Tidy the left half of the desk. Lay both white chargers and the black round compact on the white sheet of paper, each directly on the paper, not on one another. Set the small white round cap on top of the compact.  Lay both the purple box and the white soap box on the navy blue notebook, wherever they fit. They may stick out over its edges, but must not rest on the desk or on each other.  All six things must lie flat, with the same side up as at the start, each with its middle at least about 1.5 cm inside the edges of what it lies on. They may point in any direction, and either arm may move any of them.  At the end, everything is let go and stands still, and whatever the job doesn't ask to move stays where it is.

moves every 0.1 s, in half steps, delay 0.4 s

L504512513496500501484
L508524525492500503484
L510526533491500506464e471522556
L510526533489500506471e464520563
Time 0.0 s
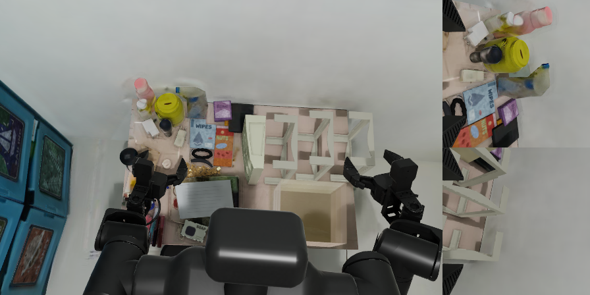C572 R606761331483558580598502520108e592747207 L463796340518558579597502477108e441747206

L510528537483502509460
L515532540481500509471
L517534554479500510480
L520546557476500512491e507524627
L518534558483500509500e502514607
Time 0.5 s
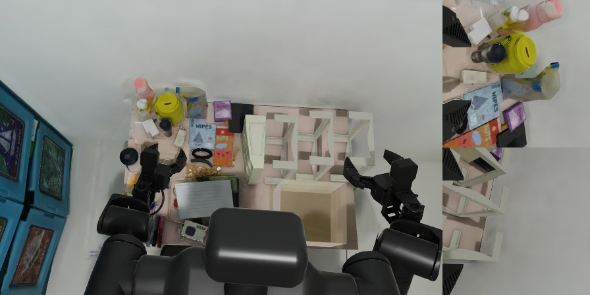C572 R606761331483558580598502520108e592747207 L465802346515566574597503478071e437751217

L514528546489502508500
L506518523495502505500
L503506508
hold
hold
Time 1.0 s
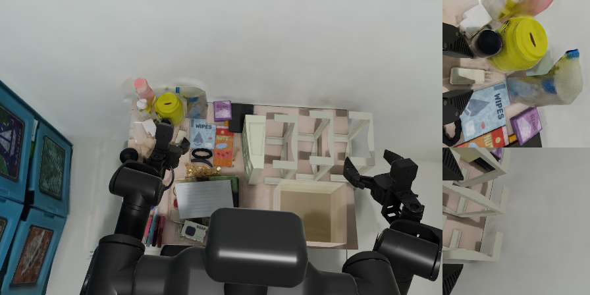C572 R606761331483558580598502520108e592747207 L469813359508580560597508477046e439757241

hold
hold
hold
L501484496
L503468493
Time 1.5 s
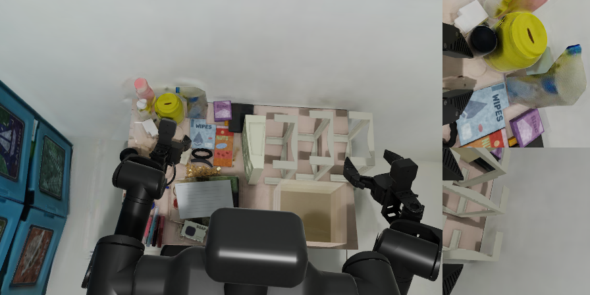C572 R606761331483558580598502520108e592747207 L469814360508580559597509476046e439757245

L508468485495502497500
L512478474489506496500
L517496467479516493500e466488536
L516512465470524491500e450480561
L505524467468522493500
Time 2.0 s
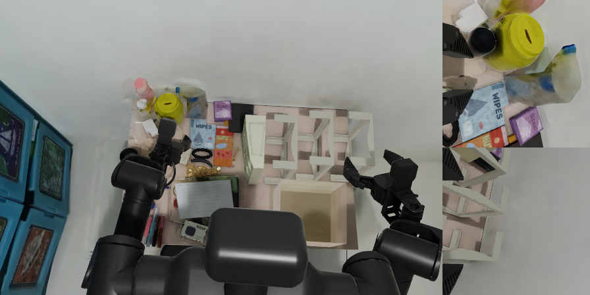C572 R606761331483558580598502520108e592747207 L470811359508581558596508475046e438757246

L514530463468520491500
L508518478481510495500
L498504498
hold
hold
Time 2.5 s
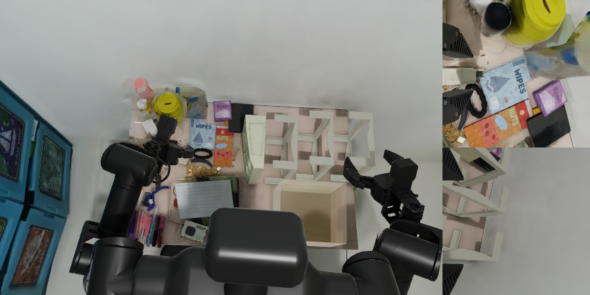C572 R606761331483558580598502520108e592747207 L475814347525592532590491458046e431754255

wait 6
L500520500502498502500
L498540498502494502500
L499554492498494500500
L497556494498494500500
L497544496
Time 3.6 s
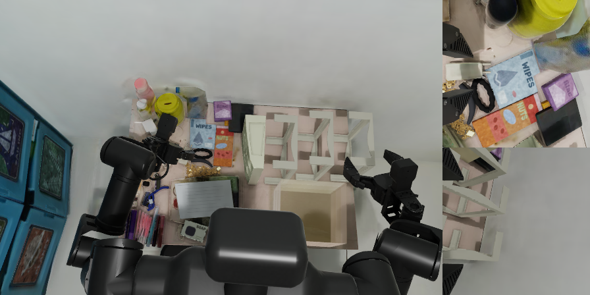C572 R606761331483558580598502520108e592747207 L475815348524592531590491458046e430753258

L499532494e488496498
L498514498500500500460e486494500
L492504501500500502460
L496500503502500500469
L498500502502500500482
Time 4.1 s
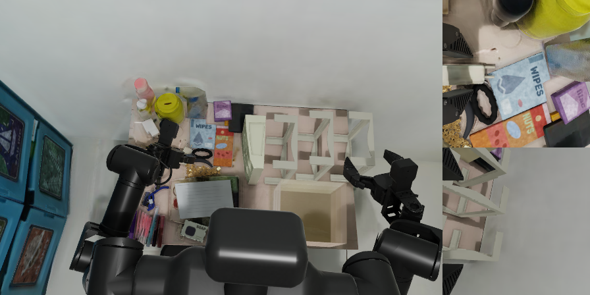C572 R606761331483558580598502520108e592747207 L475826347523592531592490461046e432754255

L496500501500500500482
L498500500500500500482
hold
hold
hold
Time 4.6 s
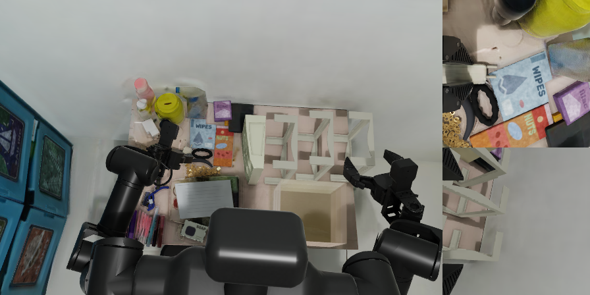C572 R606761331483558580598502520108e592747207 L475827347523592532592490461024e430753255

hold
L499478496
L501456494
L509440480
L518440464502496500490
L528454438500492500490
L536466423502488498490
L530486400500484502490
L545496381498484500490e540502378
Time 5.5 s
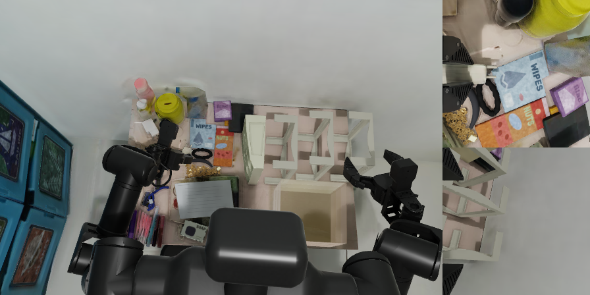C572 R606761331483558580598502520108e592747207 L476818342522592531592491462024e432754250

L549506382498486498490
L544514389500486498490
L537528409500492498490
L532540426e458468446
L515538459e459480483
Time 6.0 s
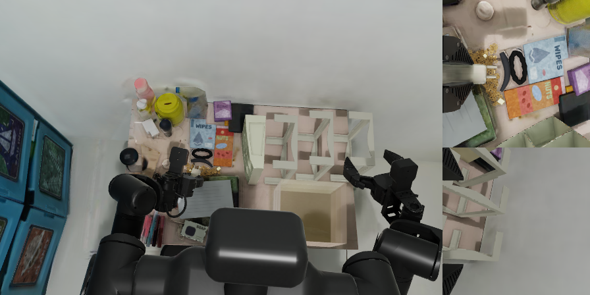C572 R606761331483558580598502520108e592747207 L486814318517592535596491475024e437755231

L506534477
L503516493
L501506496
hold
hold
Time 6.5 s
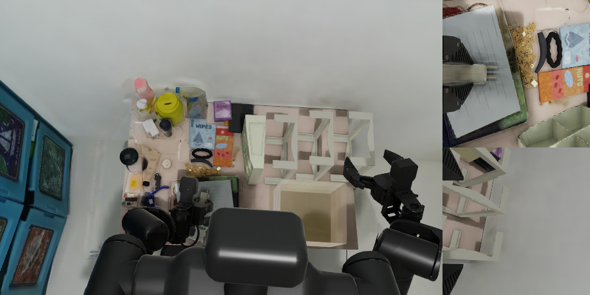C572 R606761331483558580598502520108e592747207 L491822304517592535597490478024e433750216

hold
L500500498500498500521
L500500498500498500521
L500500500500500500517
L500498502500500500507
hold
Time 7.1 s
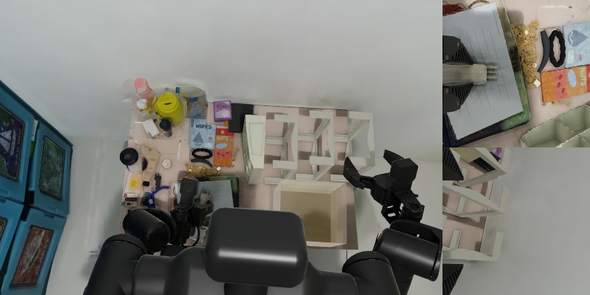C572 R606761331483558580598502520108e592747207 L492822304517592535597490478024e433749216

hold
hold
hold
L495478507
L492456512
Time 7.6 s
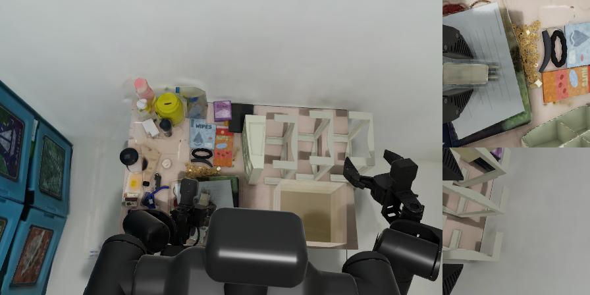C572 R606761331483558580598502520108e592747207 L491822303517592535597490479043e433750216

L466450540502494500500
L444454562500490500500e491514542
L415472585500484500490e476512561
L399490598500480500490
L397500597498476498476
L401500598498472498481e471502568
L401500598497470496476e459494568
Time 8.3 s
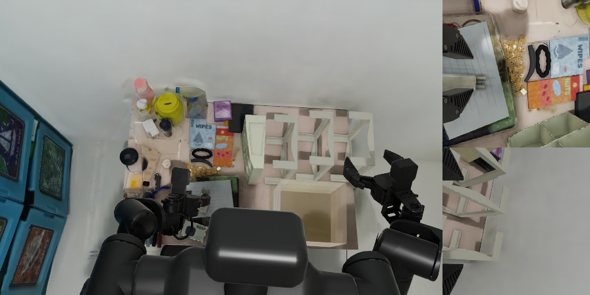C572 R606761331483558580598502520108e592747207 L483812313517592534598488484041e433752223

L397502597497472496484
L403500598497472496485
L408498601499470496493
L428498612499472496500e474482588
L445500617499476496500e478476599
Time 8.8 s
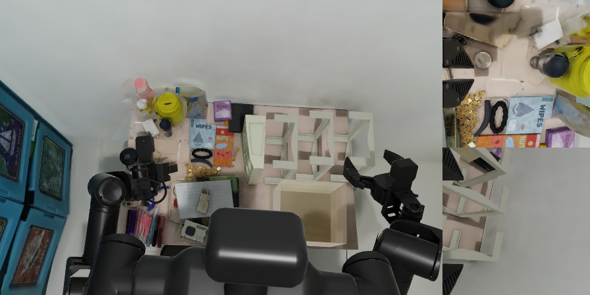C572 R606761331483558580598502520108e592747207 L460812335512593535599485505011e428753238

L476508612497482496500
L502516605499486496500
L513534577499490496500
L510552545500494498500
L505548517
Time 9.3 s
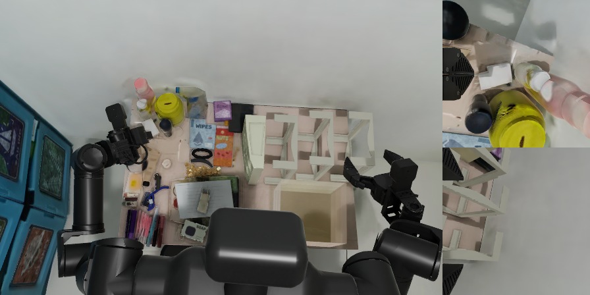C572 R606761331483558580598502520108e592747207 L441813365507593536594482530000e425750260

L503534504
L500516502
L500506500
hold
hold
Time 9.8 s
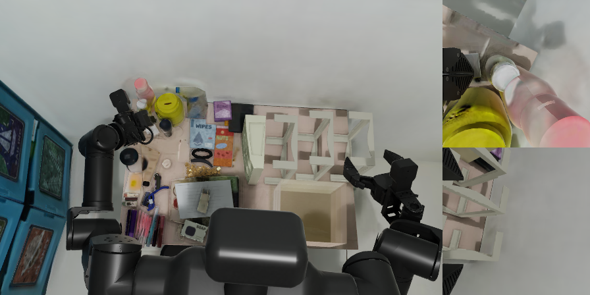C572 R606761331483558580598502520108e592747207 L443821376506593537592480534000e428748272

hold
hold
L498504500
L498504500
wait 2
L498512500
L500516500
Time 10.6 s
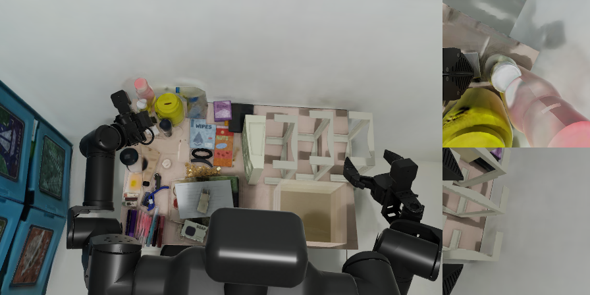C572 R606761331483558580598502520108e592747207 L443823376507593536592480534000e428748272

L499512496
L499508496
L490510491
L481512485
L483510485
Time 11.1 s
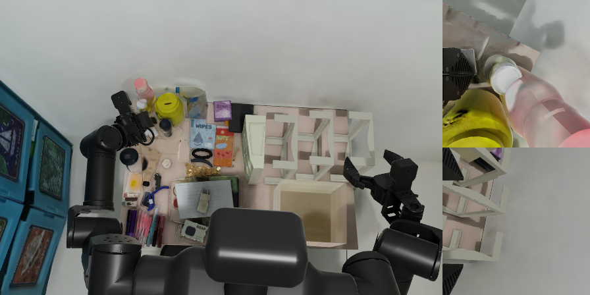C572 R606761331483558580598502520108e592747207 L443825377506593537592480534000e428748273

L488508488
L488506490
L482508489
L488508492
L491508493
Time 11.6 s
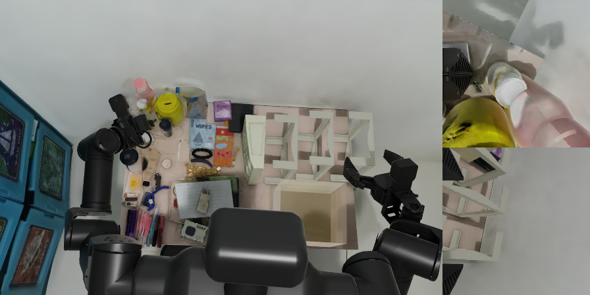C572 R606761331483558580598502520108e592747207 L441827374507593536592480534000e427748271

L488508492
L486508486
L485512484
L490512488
L492510489
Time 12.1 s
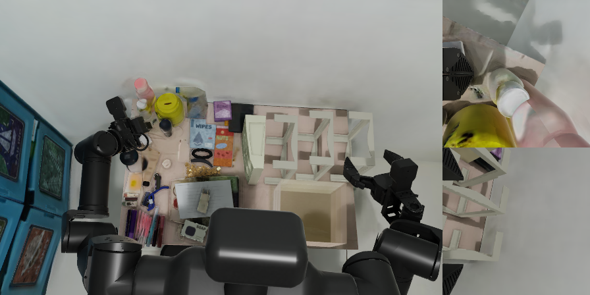C572 R606761331483558580598502520108e592747207 L438828373507593537592479534000e425747270

L494510489
L494510489
L500500500500500500500
hold
hold
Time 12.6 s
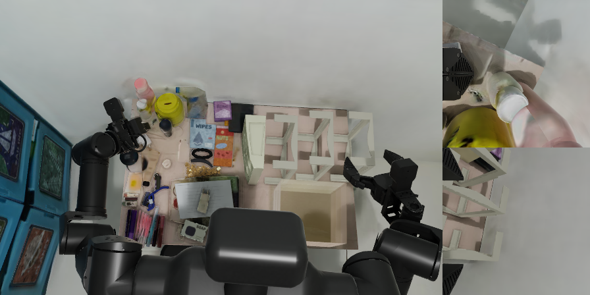C572 R606761331483558580598502520108e592747207 L437828373507592538592479534000e425748268

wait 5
L500482498
L500462498
L500450500501494506514
L499452496500488510510
L508464488500488510532
L502472488500488512526
L501480482498486512540
L502484477498484512531
L501488469498484512523
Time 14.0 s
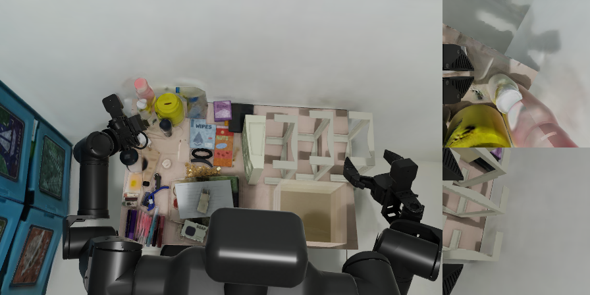C572 R606761331483558580598502520108e592747207 L436818371498593536590486540014e428750266

L502492461496484513511
L500496476497492509500
L505498495
hold
hold
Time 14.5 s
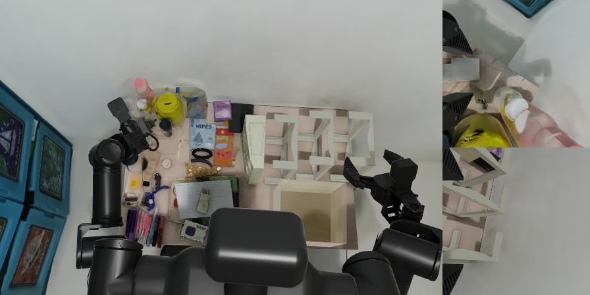C572 R606761331483558580598502520108e592747207 L435815365482593532586498552057e434753262

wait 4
L497518505502498500500
L495536507502496498500
L496552501
L496556501
L500544498
L501530496
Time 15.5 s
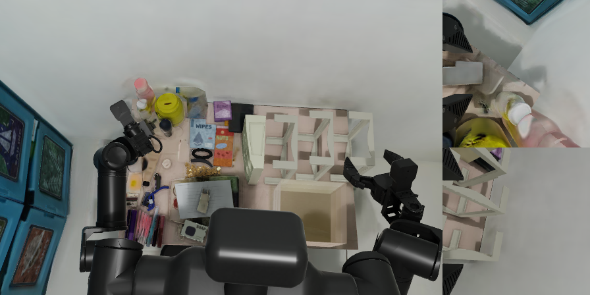C572 R606761331483558580598502520108e592747207 L435818364480592532584499555059e436755260

L500514498500498500460e488496500
L500506498500498500460e488496500
L499504496498500502460
L501506496498500500477
L501506496498500500479
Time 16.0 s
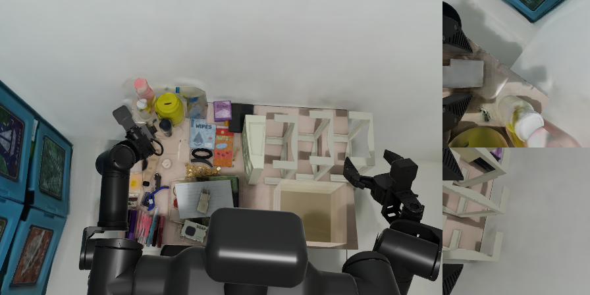C572 R606761331483558580598502520108e592747207 L435827365480593532583499555055e436754260

L501506496498500500479
L501506496498502500479
L501506494
L501506494
L501506494
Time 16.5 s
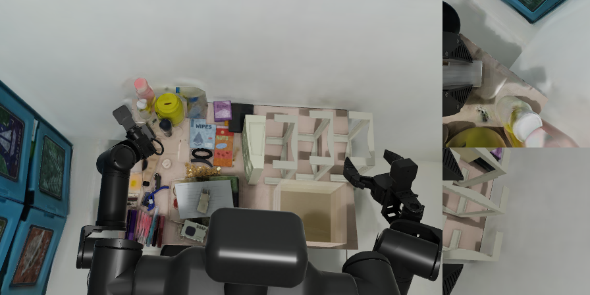C572 R606761331483558580598502520108e592747207 L434827365479592532583500555031e434754260

L501506494
L501506494
L501506494
L501504496
L499504496
L503482493
L505462493
L519432491502504498490
L536418484504508497490
L559432466504514499490
L579452450502520500490
L598478435502528500490e497506448
L610490429502532500490e491502445
L615496422500536500490
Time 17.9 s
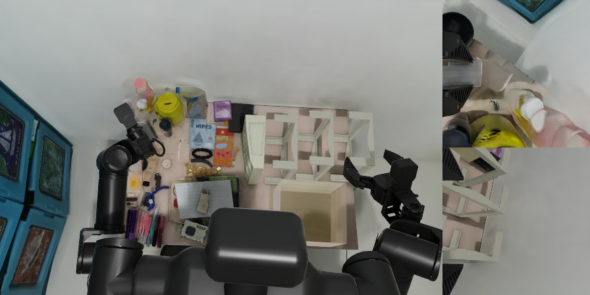C572 R606761331483558580598502520108e592747207 L440814360481593532586500551031e434755256

L615494424500538498490
L613496424502538498490
L613496424502538500490
L615496422500536500490
L617496423500534498490
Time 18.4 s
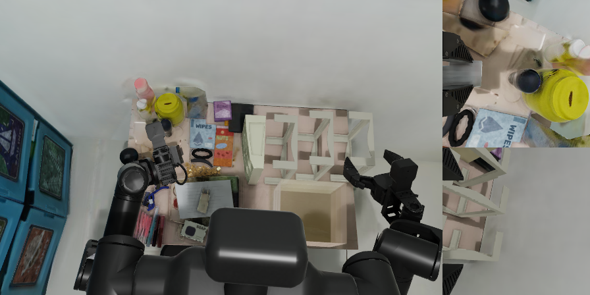C572 R606761331483558580598502520108e592747207 L469810340492593536598500522031e435756244

L609508427502528498490
L602520432502524498490
L576538449500516498490
L552552469500508498490
L522544486
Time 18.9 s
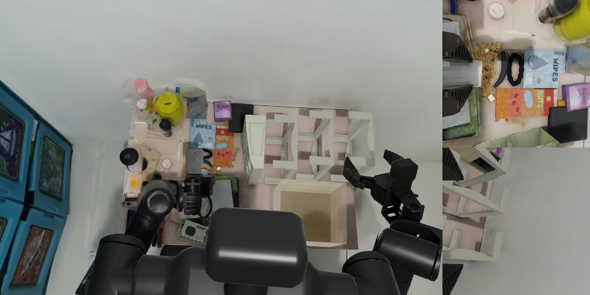C572 R606761331483558580598502520108e592747207 L496811320502593538600501492031e437756237

L507528495e486498511
L501510504e486498513
L501500506
L501498504
L501498504
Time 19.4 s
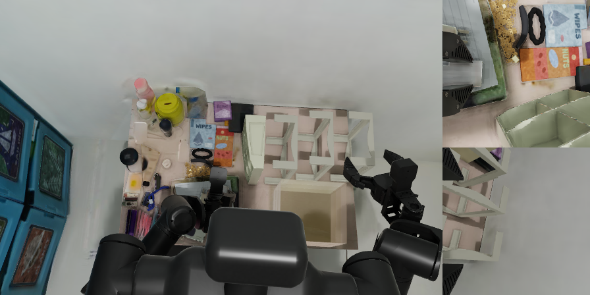C572 R606761331483558580598502520108e592747207 L507822312506593537599500484031e439756234

L501498504
L499498504
L499498504
L499498504
L499498504
L499498504
L501498504
L501498504
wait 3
L500500502500500500524
L500500500500500500524
L500500500500500500520
L500500500500500500508
hold
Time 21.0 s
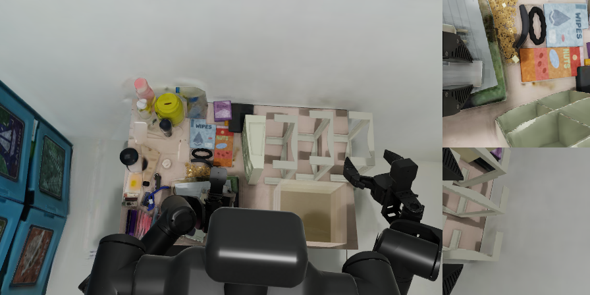C572 R606761331483558580598502520108e592747207 L507822313506593537599500484033e438756235

hold
hold
hold
L496480501
L490458504
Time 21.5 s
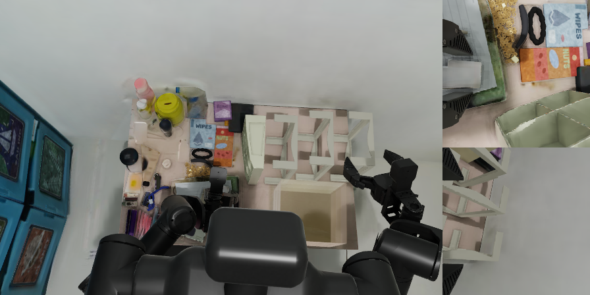C572 R606761331483558580598502520108e592747207 L507822313506593537599500484053e437756236

L467450518500504498500
L444456528500508498500
L406472546503512504507
L393486551501516504507
L379498555501522504512
L377504555500526502509
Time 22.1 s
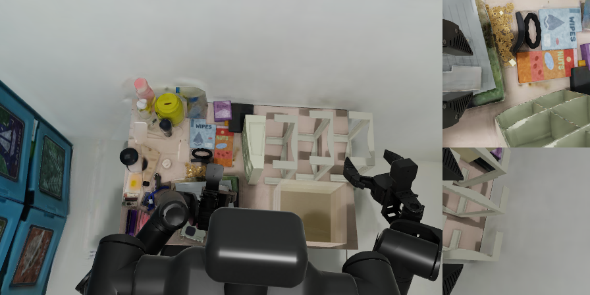C572 R606761331483558580598502520108e592747207 L501814314509593535598498480053e432754238

L373508554499526504513
L375508554497528505510
L377508553497530507513
L379508551499528506509
L382510544499526504508
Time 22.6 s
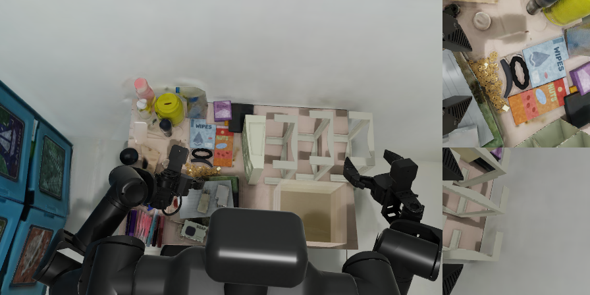C572 R606761331483558580598502520108e592747207 L474813327516594532591498460067e410741249

L379512543497526505505
L389512541497520505500
L397510540498514502500
L421508527498510502500
L437508521
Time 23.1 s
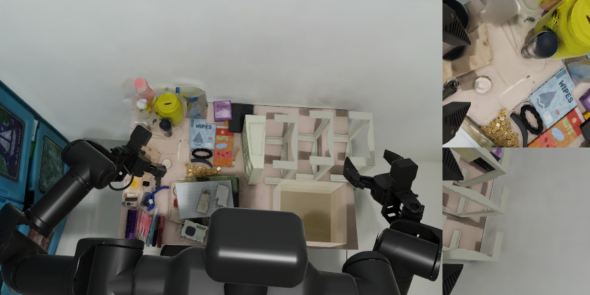C572 R606761331483558580598502520108e592747207 L444815340521594525578499437081e393721259

L471504511
L488502502
hold
hold
L500520498
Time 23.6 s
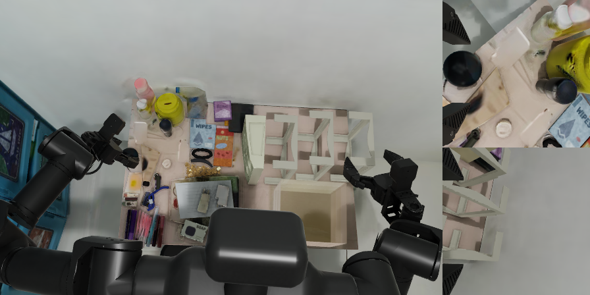C572 R606761331483558580598502520108e592747207 L427816347522595523572500431082e391715263

L498540498500502500500
L499554494
L497556496
L499542496
L500528498
L500512500498502500460
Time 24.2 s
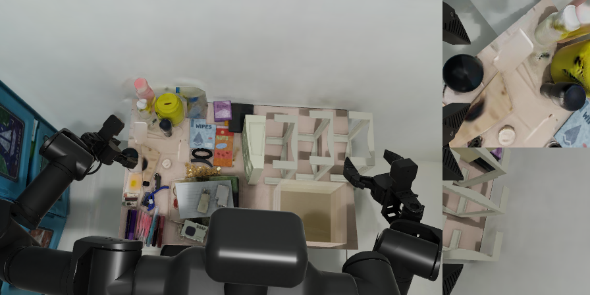C572 R606761331483558580598502520108e592747207 L425823347522595523572500431082e393718263

L502506500498502500460
L500502500500500500460
L500502498500500500475
L502502498500500500476
L500502498500500500476
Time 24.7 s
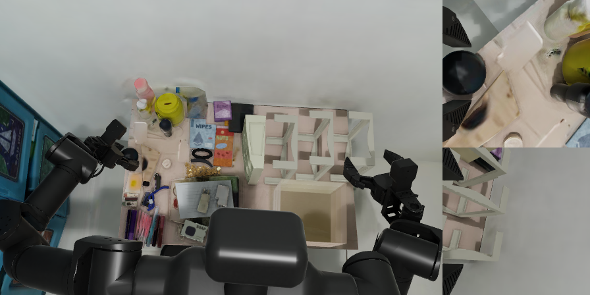C572 R606761331483558580598502520108e592747207 L425829347522595522571500430056e395722264

L500502498500500500476
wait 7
L503480495
L505458493
L523440492
L540436483502498500490
L567450464
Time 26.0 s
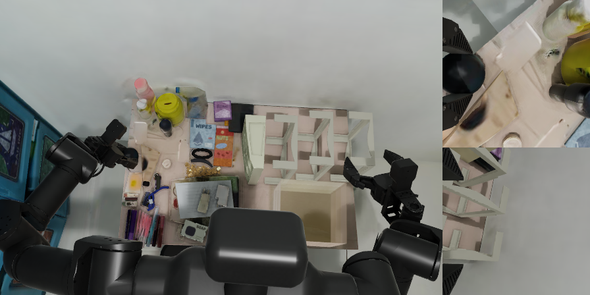C572 R606761331483558580598502520108e592747207 L425828346522595522572499430055e394720264

L579464452500500500490
L601482436500498498490
L610490433502496500490
L619494425500496498490e525560467
L621494425500496498490e536576463
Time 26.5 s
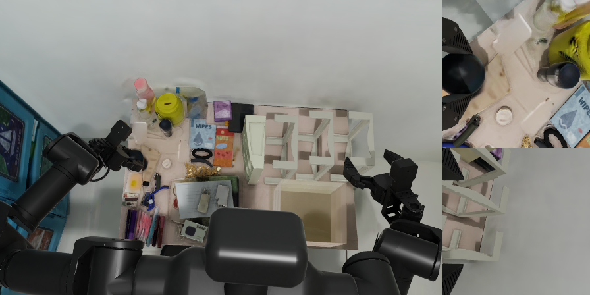C572 R606761331483558580598502520108e592747207 L437816338521595522574499432055e391716260

L616498430
L612506432501498496490
L589522449
L568536456
L533534478
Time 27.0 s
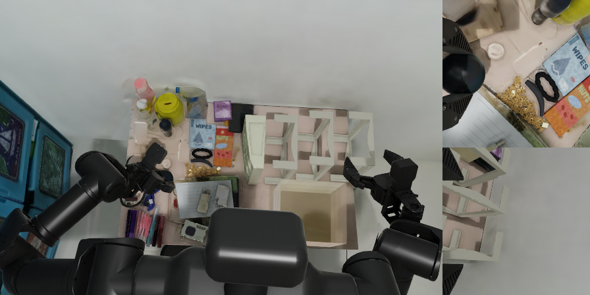C572 R606761331483558580598502520108e592747207 L464816319519595523577501436055e396727253

L517530491
L504516501
L506502501
L504498501
L504498501
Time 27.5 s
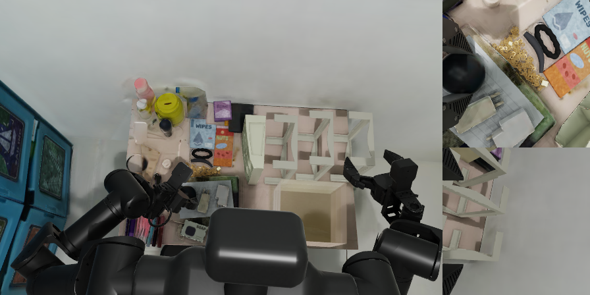C572 R606761331483558580598502520108e592747207 L478824311519595524577500437055e404737249

L504498501
hold
hold
hold
hold
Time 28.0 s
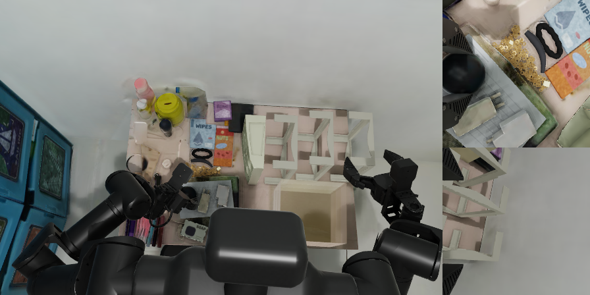C572 R606761331483558580598502520108e592747207 L478824311520595524577500437055e404737249

hold
L500500500500498500524
L500500500500498500524
L498500502500500502520
L496500503500500502509
hold
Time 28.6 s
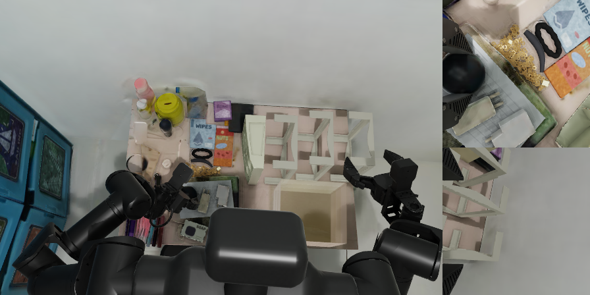C572 R606761331483558580598502520108e592747207 L478824311520595524577499437056e405738249

hold
hold
hold
L495484505
L493466507
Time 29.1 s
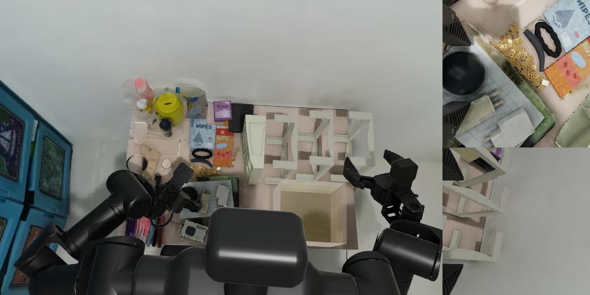C572 R606761331483558580598502520108e592747207 L479824311520595523577500437078e405738249

L487458520500496500500
L479462532500492500500
L472472549502484502490e495494521
L465480555501478504490e498494527
L452492567497470505477
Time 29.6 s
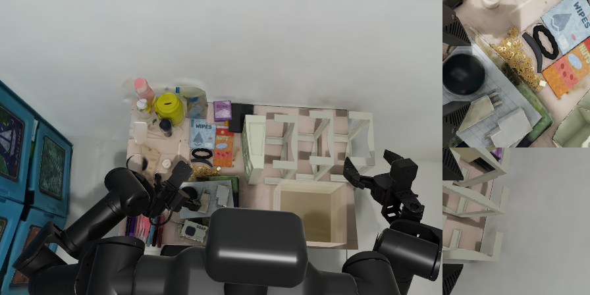C572 R606761331483558580598502520108e592747207 L477819311519596522578499438078e405738250

L448498578496464503481
L445504582496462503480
L443506583494462503488e511502543
L455506568496472503493e499488543
L462506553498484502500
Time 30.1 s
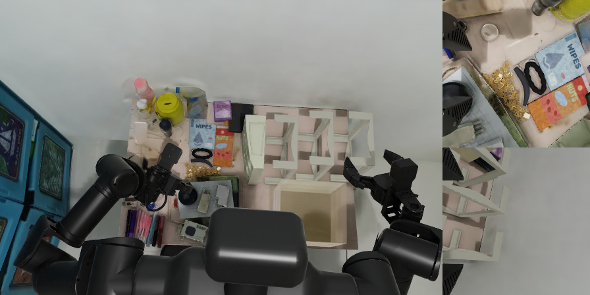C572 R606761331483558580598502520108e592747207 L470815324513596524588499453062e406738254

L484504523498494500500
L495500509
hold
hold
hold
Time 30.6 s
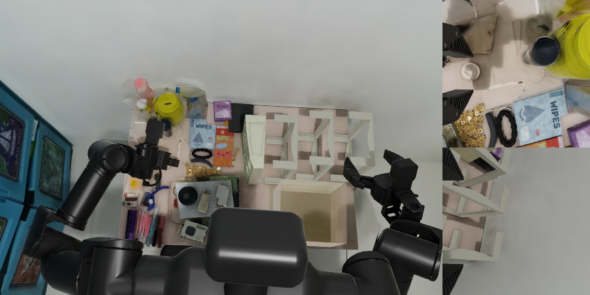C572 R606761331483558580598502520108e592747207 L459816340506597523597500476046e409739262

L500520498
L500538498
L501550496
L501554496500500500500
L501542496
L503530493
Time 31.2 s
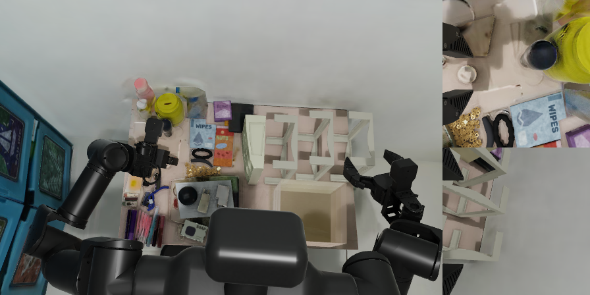C572 R606761331483558580598502520108e592747207 L458819341506597523597500476046e409739262

L502514498500500500461
L500504498500500500461
L500500500500500500471
L500500500500500500480
L500500500500500500480
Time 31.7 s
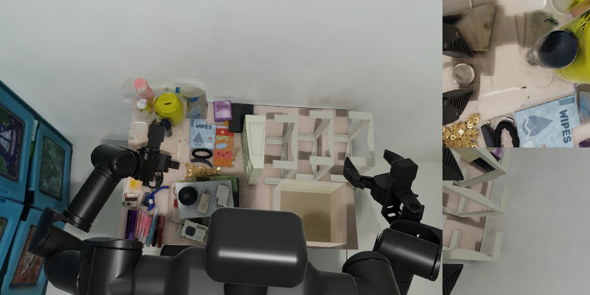C572 R606761331483558580598502520108e592747207 L458828340506597523597500476041e411741262

L500500500500500500480
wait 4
L502478500
L502454498
L507438491
L509434482
L523444466
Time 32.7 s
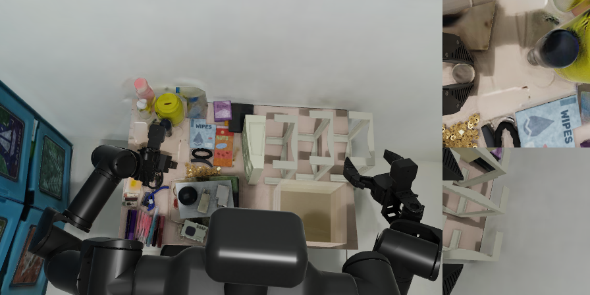C572 R606761331483558580598502520108e592747207 L459827339505597523597500476029e411741261

L527456457
L538474437e485496462
L547486427e488498455
L553504416
L558514411
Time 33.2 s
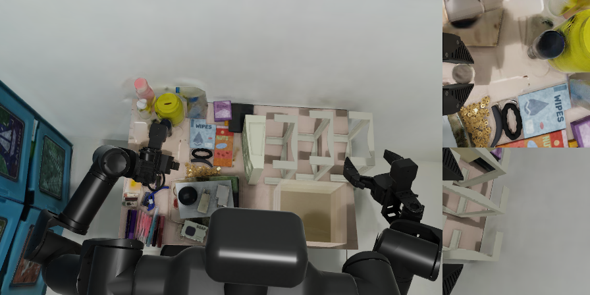C572 R606761331483558580598502520108e592747207 L463813333505597523597500476029e409740257

L548530427
L535542445
L519536468
L511528482
L501514496
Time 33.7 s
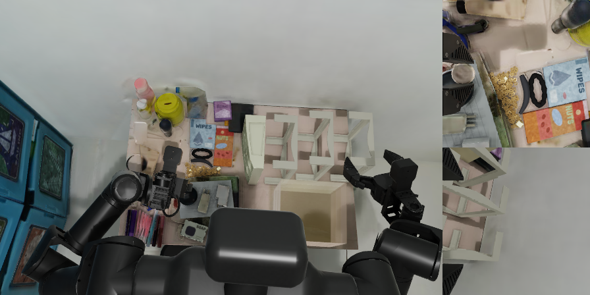C572 R606761331483558580598502520108e592747207 L475814315505597524597501476029e410742247

L501506496
hold
hold
L500500500502500498517
L500500500502500498517
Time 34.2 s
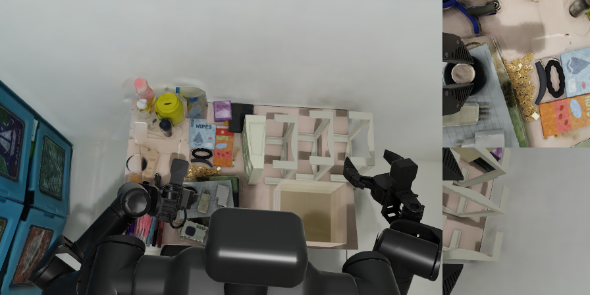C572 R606761331483558580598502520108e592747207 L477820311505597523597501476029e411744243

L498500498500500500514
L498498502500500502506
hold
hold
hold
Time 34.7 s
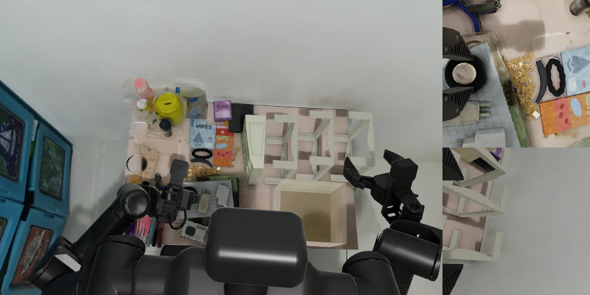C572 R606761331483558580598502520108e592747207 L478820310506597524597499476043e411744242

hold
L503478506
L504458511
L514450546504498497500
L522454569505496495500
L533472598509492494510
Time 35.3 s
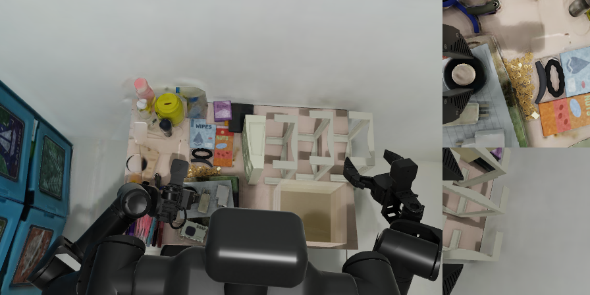C572 R606761331483558580598502520108e592747207 L478819310505597523597500476044e412744244

L541490613509490492510
L547502622510488490517
L546506626512488490512
L547508624512486490517
L547506624514486489512
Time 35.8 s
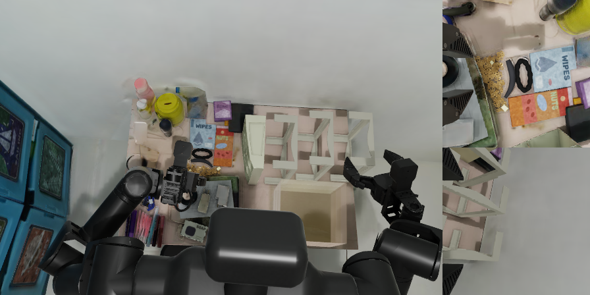C572 R606761331483558580598502520108e592747207 L485810328509596527598497481051e419747255

L549506622512488490513
L547508622513488492509
L542506617511488494505
L540506605507492495500
L530504584506496497500
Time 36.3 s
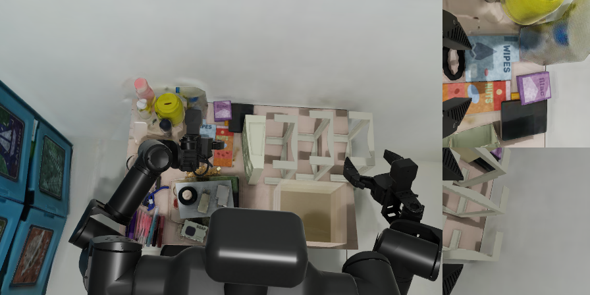C572 R606761331483558580598502520108e592747207 L496812357513591539599490490070e432750269

L521502563504496499500
L509502531
L502500510
hold
hold
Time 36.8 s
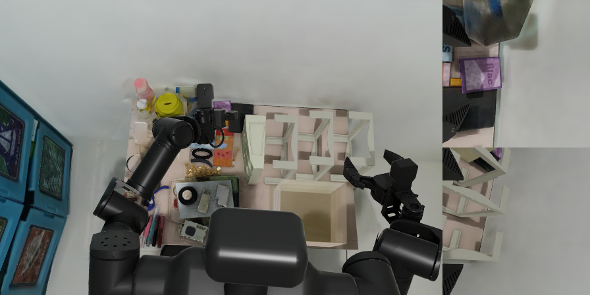C572 R606761331483558580598502520108e592747207 L506814384514587547599486497077e446747284

hold
L499520504
L499538504
L500552498
L500554500
L500542500
L500528500
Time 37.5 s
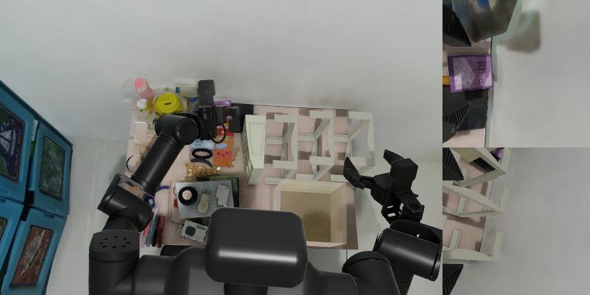C572 R606761331483558580598502520108e592747207 L506818386514587548599486497077e448746287

L502510502500500500460
L500504500500500500460e493494507
L502498502500500500460e493496505
L494500501500500502476
L496500501500500502479
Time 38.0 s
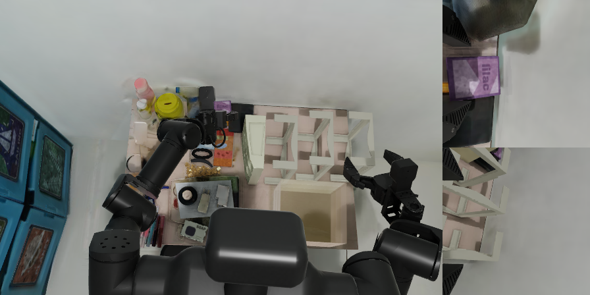C572 R606761331483558580598502520108e592747207 L506827386514587547599486497069e450746287

L498500500500500500479
L498500500500500500479
hold
hold
hold
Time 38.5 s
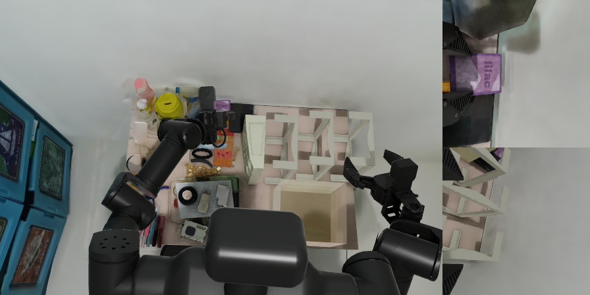C572 R606761331483558580598502520108e592747207 L507827386514587547599486497049e449745288

hold
L497480496
L499460494
L500438476502508500490
L501428455502516500490
L495446422502528500490
L497462397502536498490
L491486376500546500490
L496494369500554500490
L494500371500556502490
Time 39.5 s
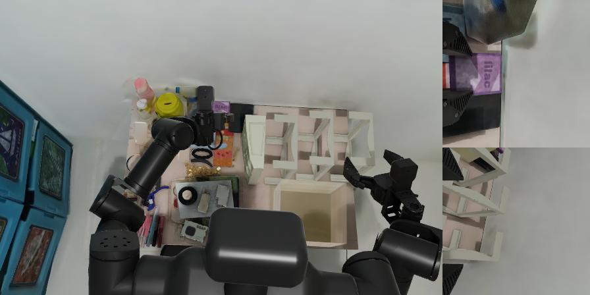C572 R606761331483558580598502520108e592747207 L506813376519587546598486485049e438745283

L499500372500558502490
L504500378500560500490
L508500379498560500490
L517498382500558502490e465470496
L523498383500558500490e475476498
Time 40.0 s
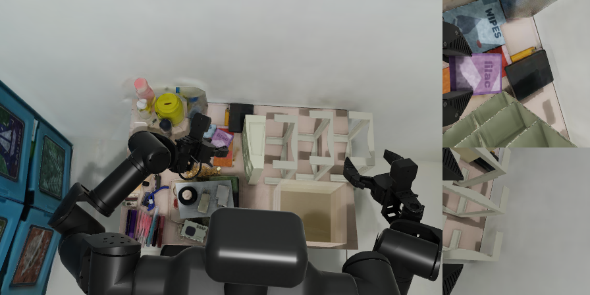C572 R606761331483558580598502520108e592747207 L503812345538587532581486442049e417740274

L532498375498560498490
L532498377500560500490
L539496374500556500490
L541498369500554500490
L539512374500546498490
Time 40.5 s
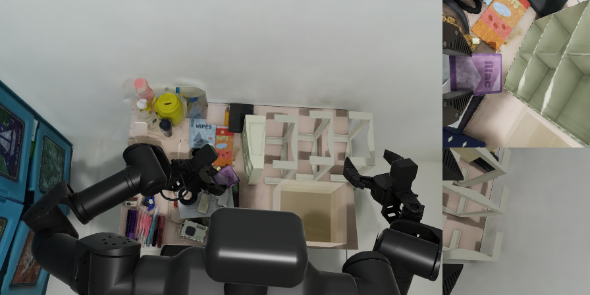C572 R606761331483558580598502520108e592747207 L506812317548587510544486411049e407733273

L537524380498540498490
L525544411496528501490
L520554440498516498482e524530488
L507550470500506500482e513524484
L504536477496502501482
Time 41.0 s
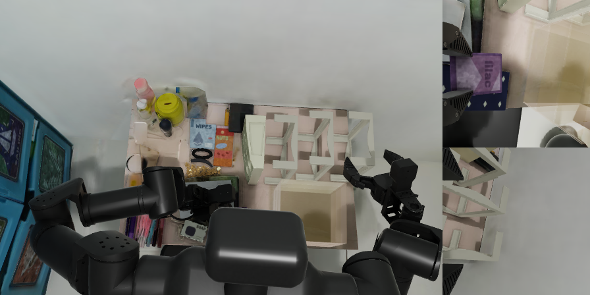C572 R606761331483558580598502520108e592747207 L515815284546588487497487401045e408732276

L505516495
L504504497
hold
hold
hold
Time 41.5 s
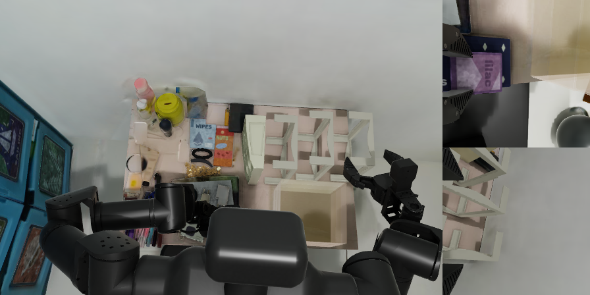C572 R606761331483558580598502520108e592747207 L517824277546587483490486402045e412736275

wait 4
L500502498500500500533
L500502498500500500533
L500500500500500500527
L502498502502500498511
hold
hold
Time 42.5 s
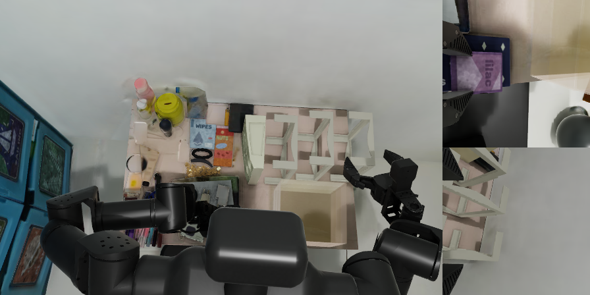C572 R606761331483558580598502520108e592747207 L517825276545587482490486402066e413736275

hold
hold
L494480501
L490462502
L479456508503486504500
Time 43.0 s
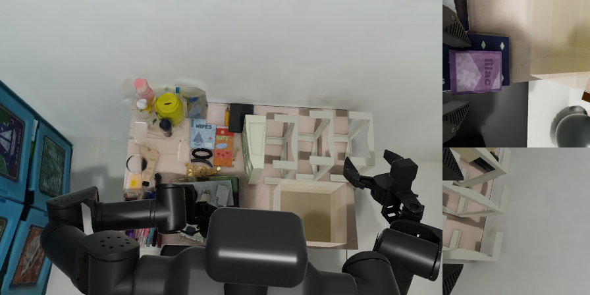C572 R606761331483558580598502520108e592747207 L518825276546587483489486402077e412736275

L469460509503472508500
L460470503502456512505
L456478505503446516505
L456486501501442516508
L462490504500442514506
L462496502496442515507
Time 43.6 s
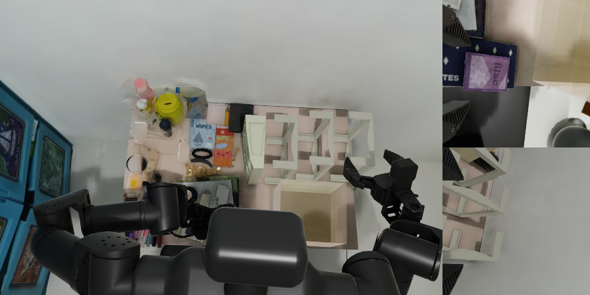C572 R606761331483558580598502520108e592747207 L511816277543590494510488401077e408735267

L460500503495442517505
L458504503492440515506
L456504501490440514500e559524403
L449506500489440516500e541508430
L446510503489442516500
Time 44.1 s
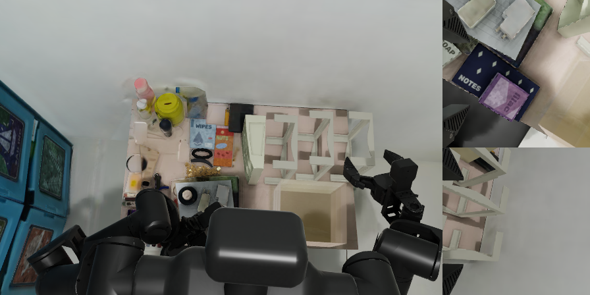C572 R606761331483558580598502520108e592747207 L500814279526596512559494420087e412743243

L449510500488452510500
L447508501489460508500
L466504504495476505500e475484496
L490502500498492500500e475488508
hold
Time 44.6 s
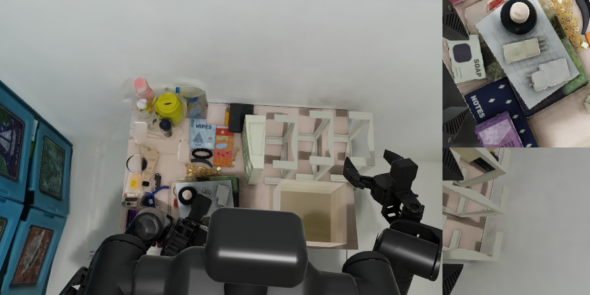C572 R606761331483558580598502520108e592747207 L489815279508599513590498456091e423748224

L504498501
hold
hold
hold
hold
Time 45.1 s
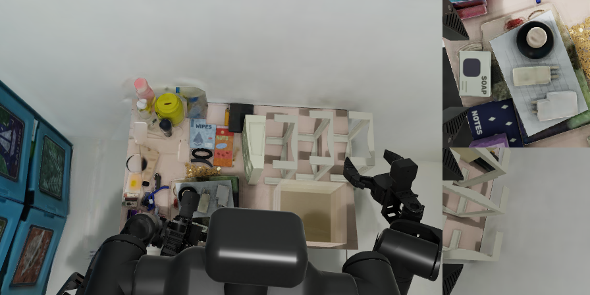C572 R606761331483558580598502520108e592747207 L483816280504599510595500469091e421746222

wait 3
L500518500
L500536500500502500500
L499548496e486496513
L502552498e485496517
L496542499
L497526496
L498512498500500502460
L498506500500500502460
L498502500500500500460
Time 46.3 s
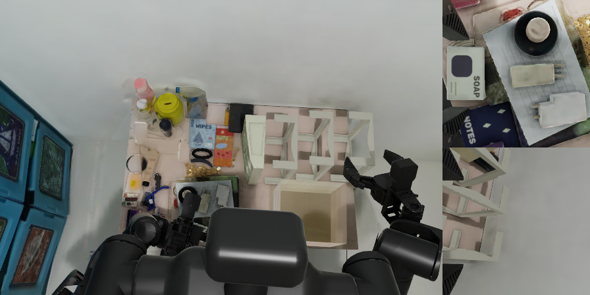C572 R606761331483558580598502520108e592747207 L484827280504599510595499468091e419746224

L498502500500500500473
L498502500500500500477
L498502500500500502477
L498502500500500502477
hold
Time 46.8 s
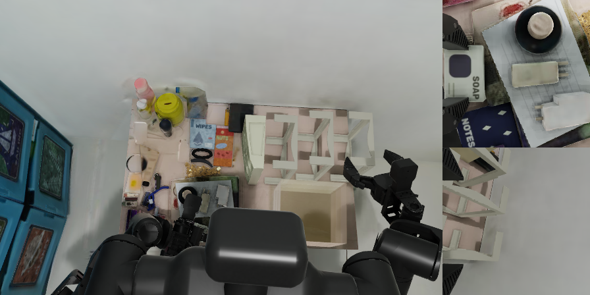C572 R606761331483558580598502520108e592747207 L484828280504599510595500467063e419746224

hold
L498502500
L498502500
hold
hold
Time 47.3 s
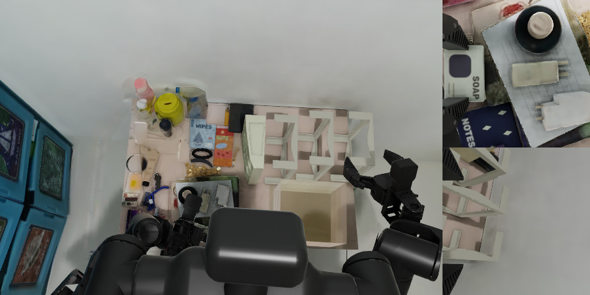C572 R606761331483558580598502520108e592747207 L484828280504599511594500467063e419746225

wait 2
L500484500
L502464500
L514454502500520498490
L522456500500540498490
L526466508502550500490e471500594
L527478506502554500490e472498608
L523488504502558502490
L529492501502558502490
L529496503502558500490e506492607
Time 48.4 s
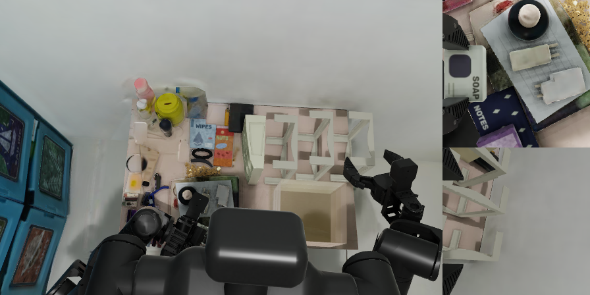C572 R606761331483558580598502520108e592747207 L487819279506599508587499450063e419747231

L531498501500558500490e495472629
L521500507502558502490
L527504504502558502490
L527508502502558502490
L533512501502560500490
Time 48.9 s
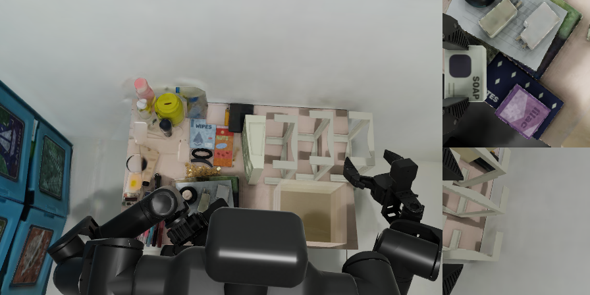C572 R606761331483558580598502520108e592747207 L495817278510599504546499411063e419746260

L528524499502546500490
L523534494502530500490e532462570
L507532493500514502490e520470547
L496524503501506504490
L498512500
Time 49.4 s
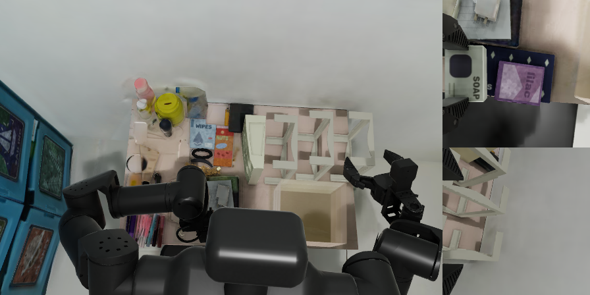C572 R606761331483558580598502520108e592747207 L502820279511599500503500400063e423738285

L502504498
hold
hold
hold
hold
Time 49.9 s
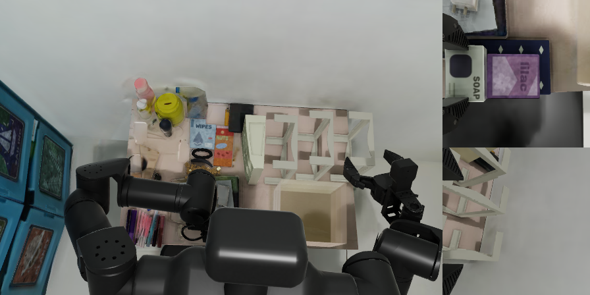C572 R606761331483558580598502520108e592747207 L504826278510600500493500400063e428733294

hold
hold
L500500498500500498529
L500500498500500498529
L496500501500500500524
L498498500500500500510
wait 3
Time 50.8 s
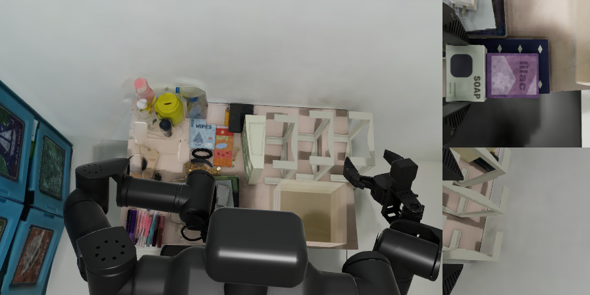C572 R606761331483558580598502520108e592747207 L505826278511599499493500400084e427733294

hold
L498478500
L498458502
L499442504
L494436503e497478517
L487436506e488464524
L476440514
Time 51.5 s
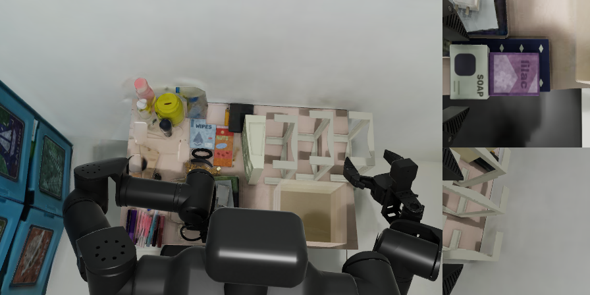C572 R606761331483558580598502520108e592747207 L504821278511599499493500400090e426731294

L469450509
L469458509
L481476507e485464517
L495492507e497474517
hold
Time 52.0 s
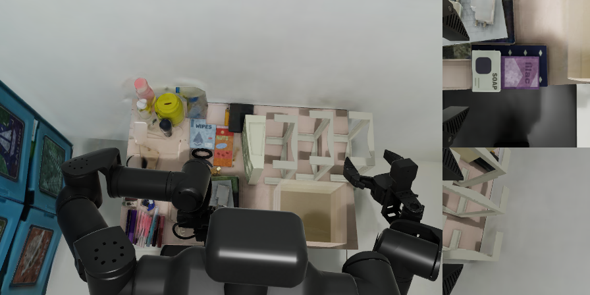C572 R606761331483558580598502520108e592747207 L499806278511599498493499400090e423726297

hold
hold
hold
hold
hold
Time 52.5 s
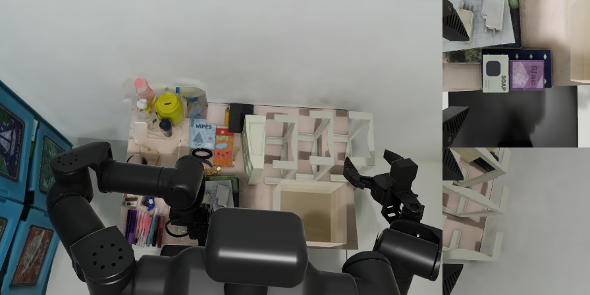C572 R606761331483558580598502520108e592747207 L497803279511599499493500400090e420721298

hold
hold
hold
hold
hold
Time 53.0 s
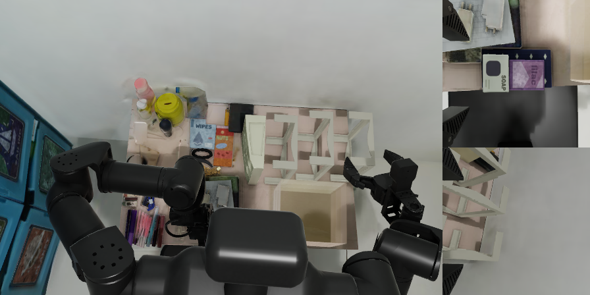C572 R606761331483558580598502520108e592747207 L497803279511599499493500400090e420721298

hold
hold
hold
hold
hold
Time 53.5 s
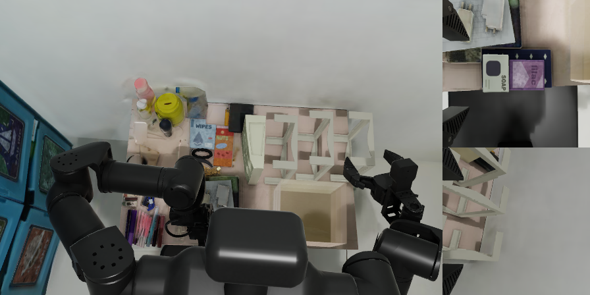C572 R606761331483558580598502520108e592747207 L497803279511599499493500400090e420721298

done
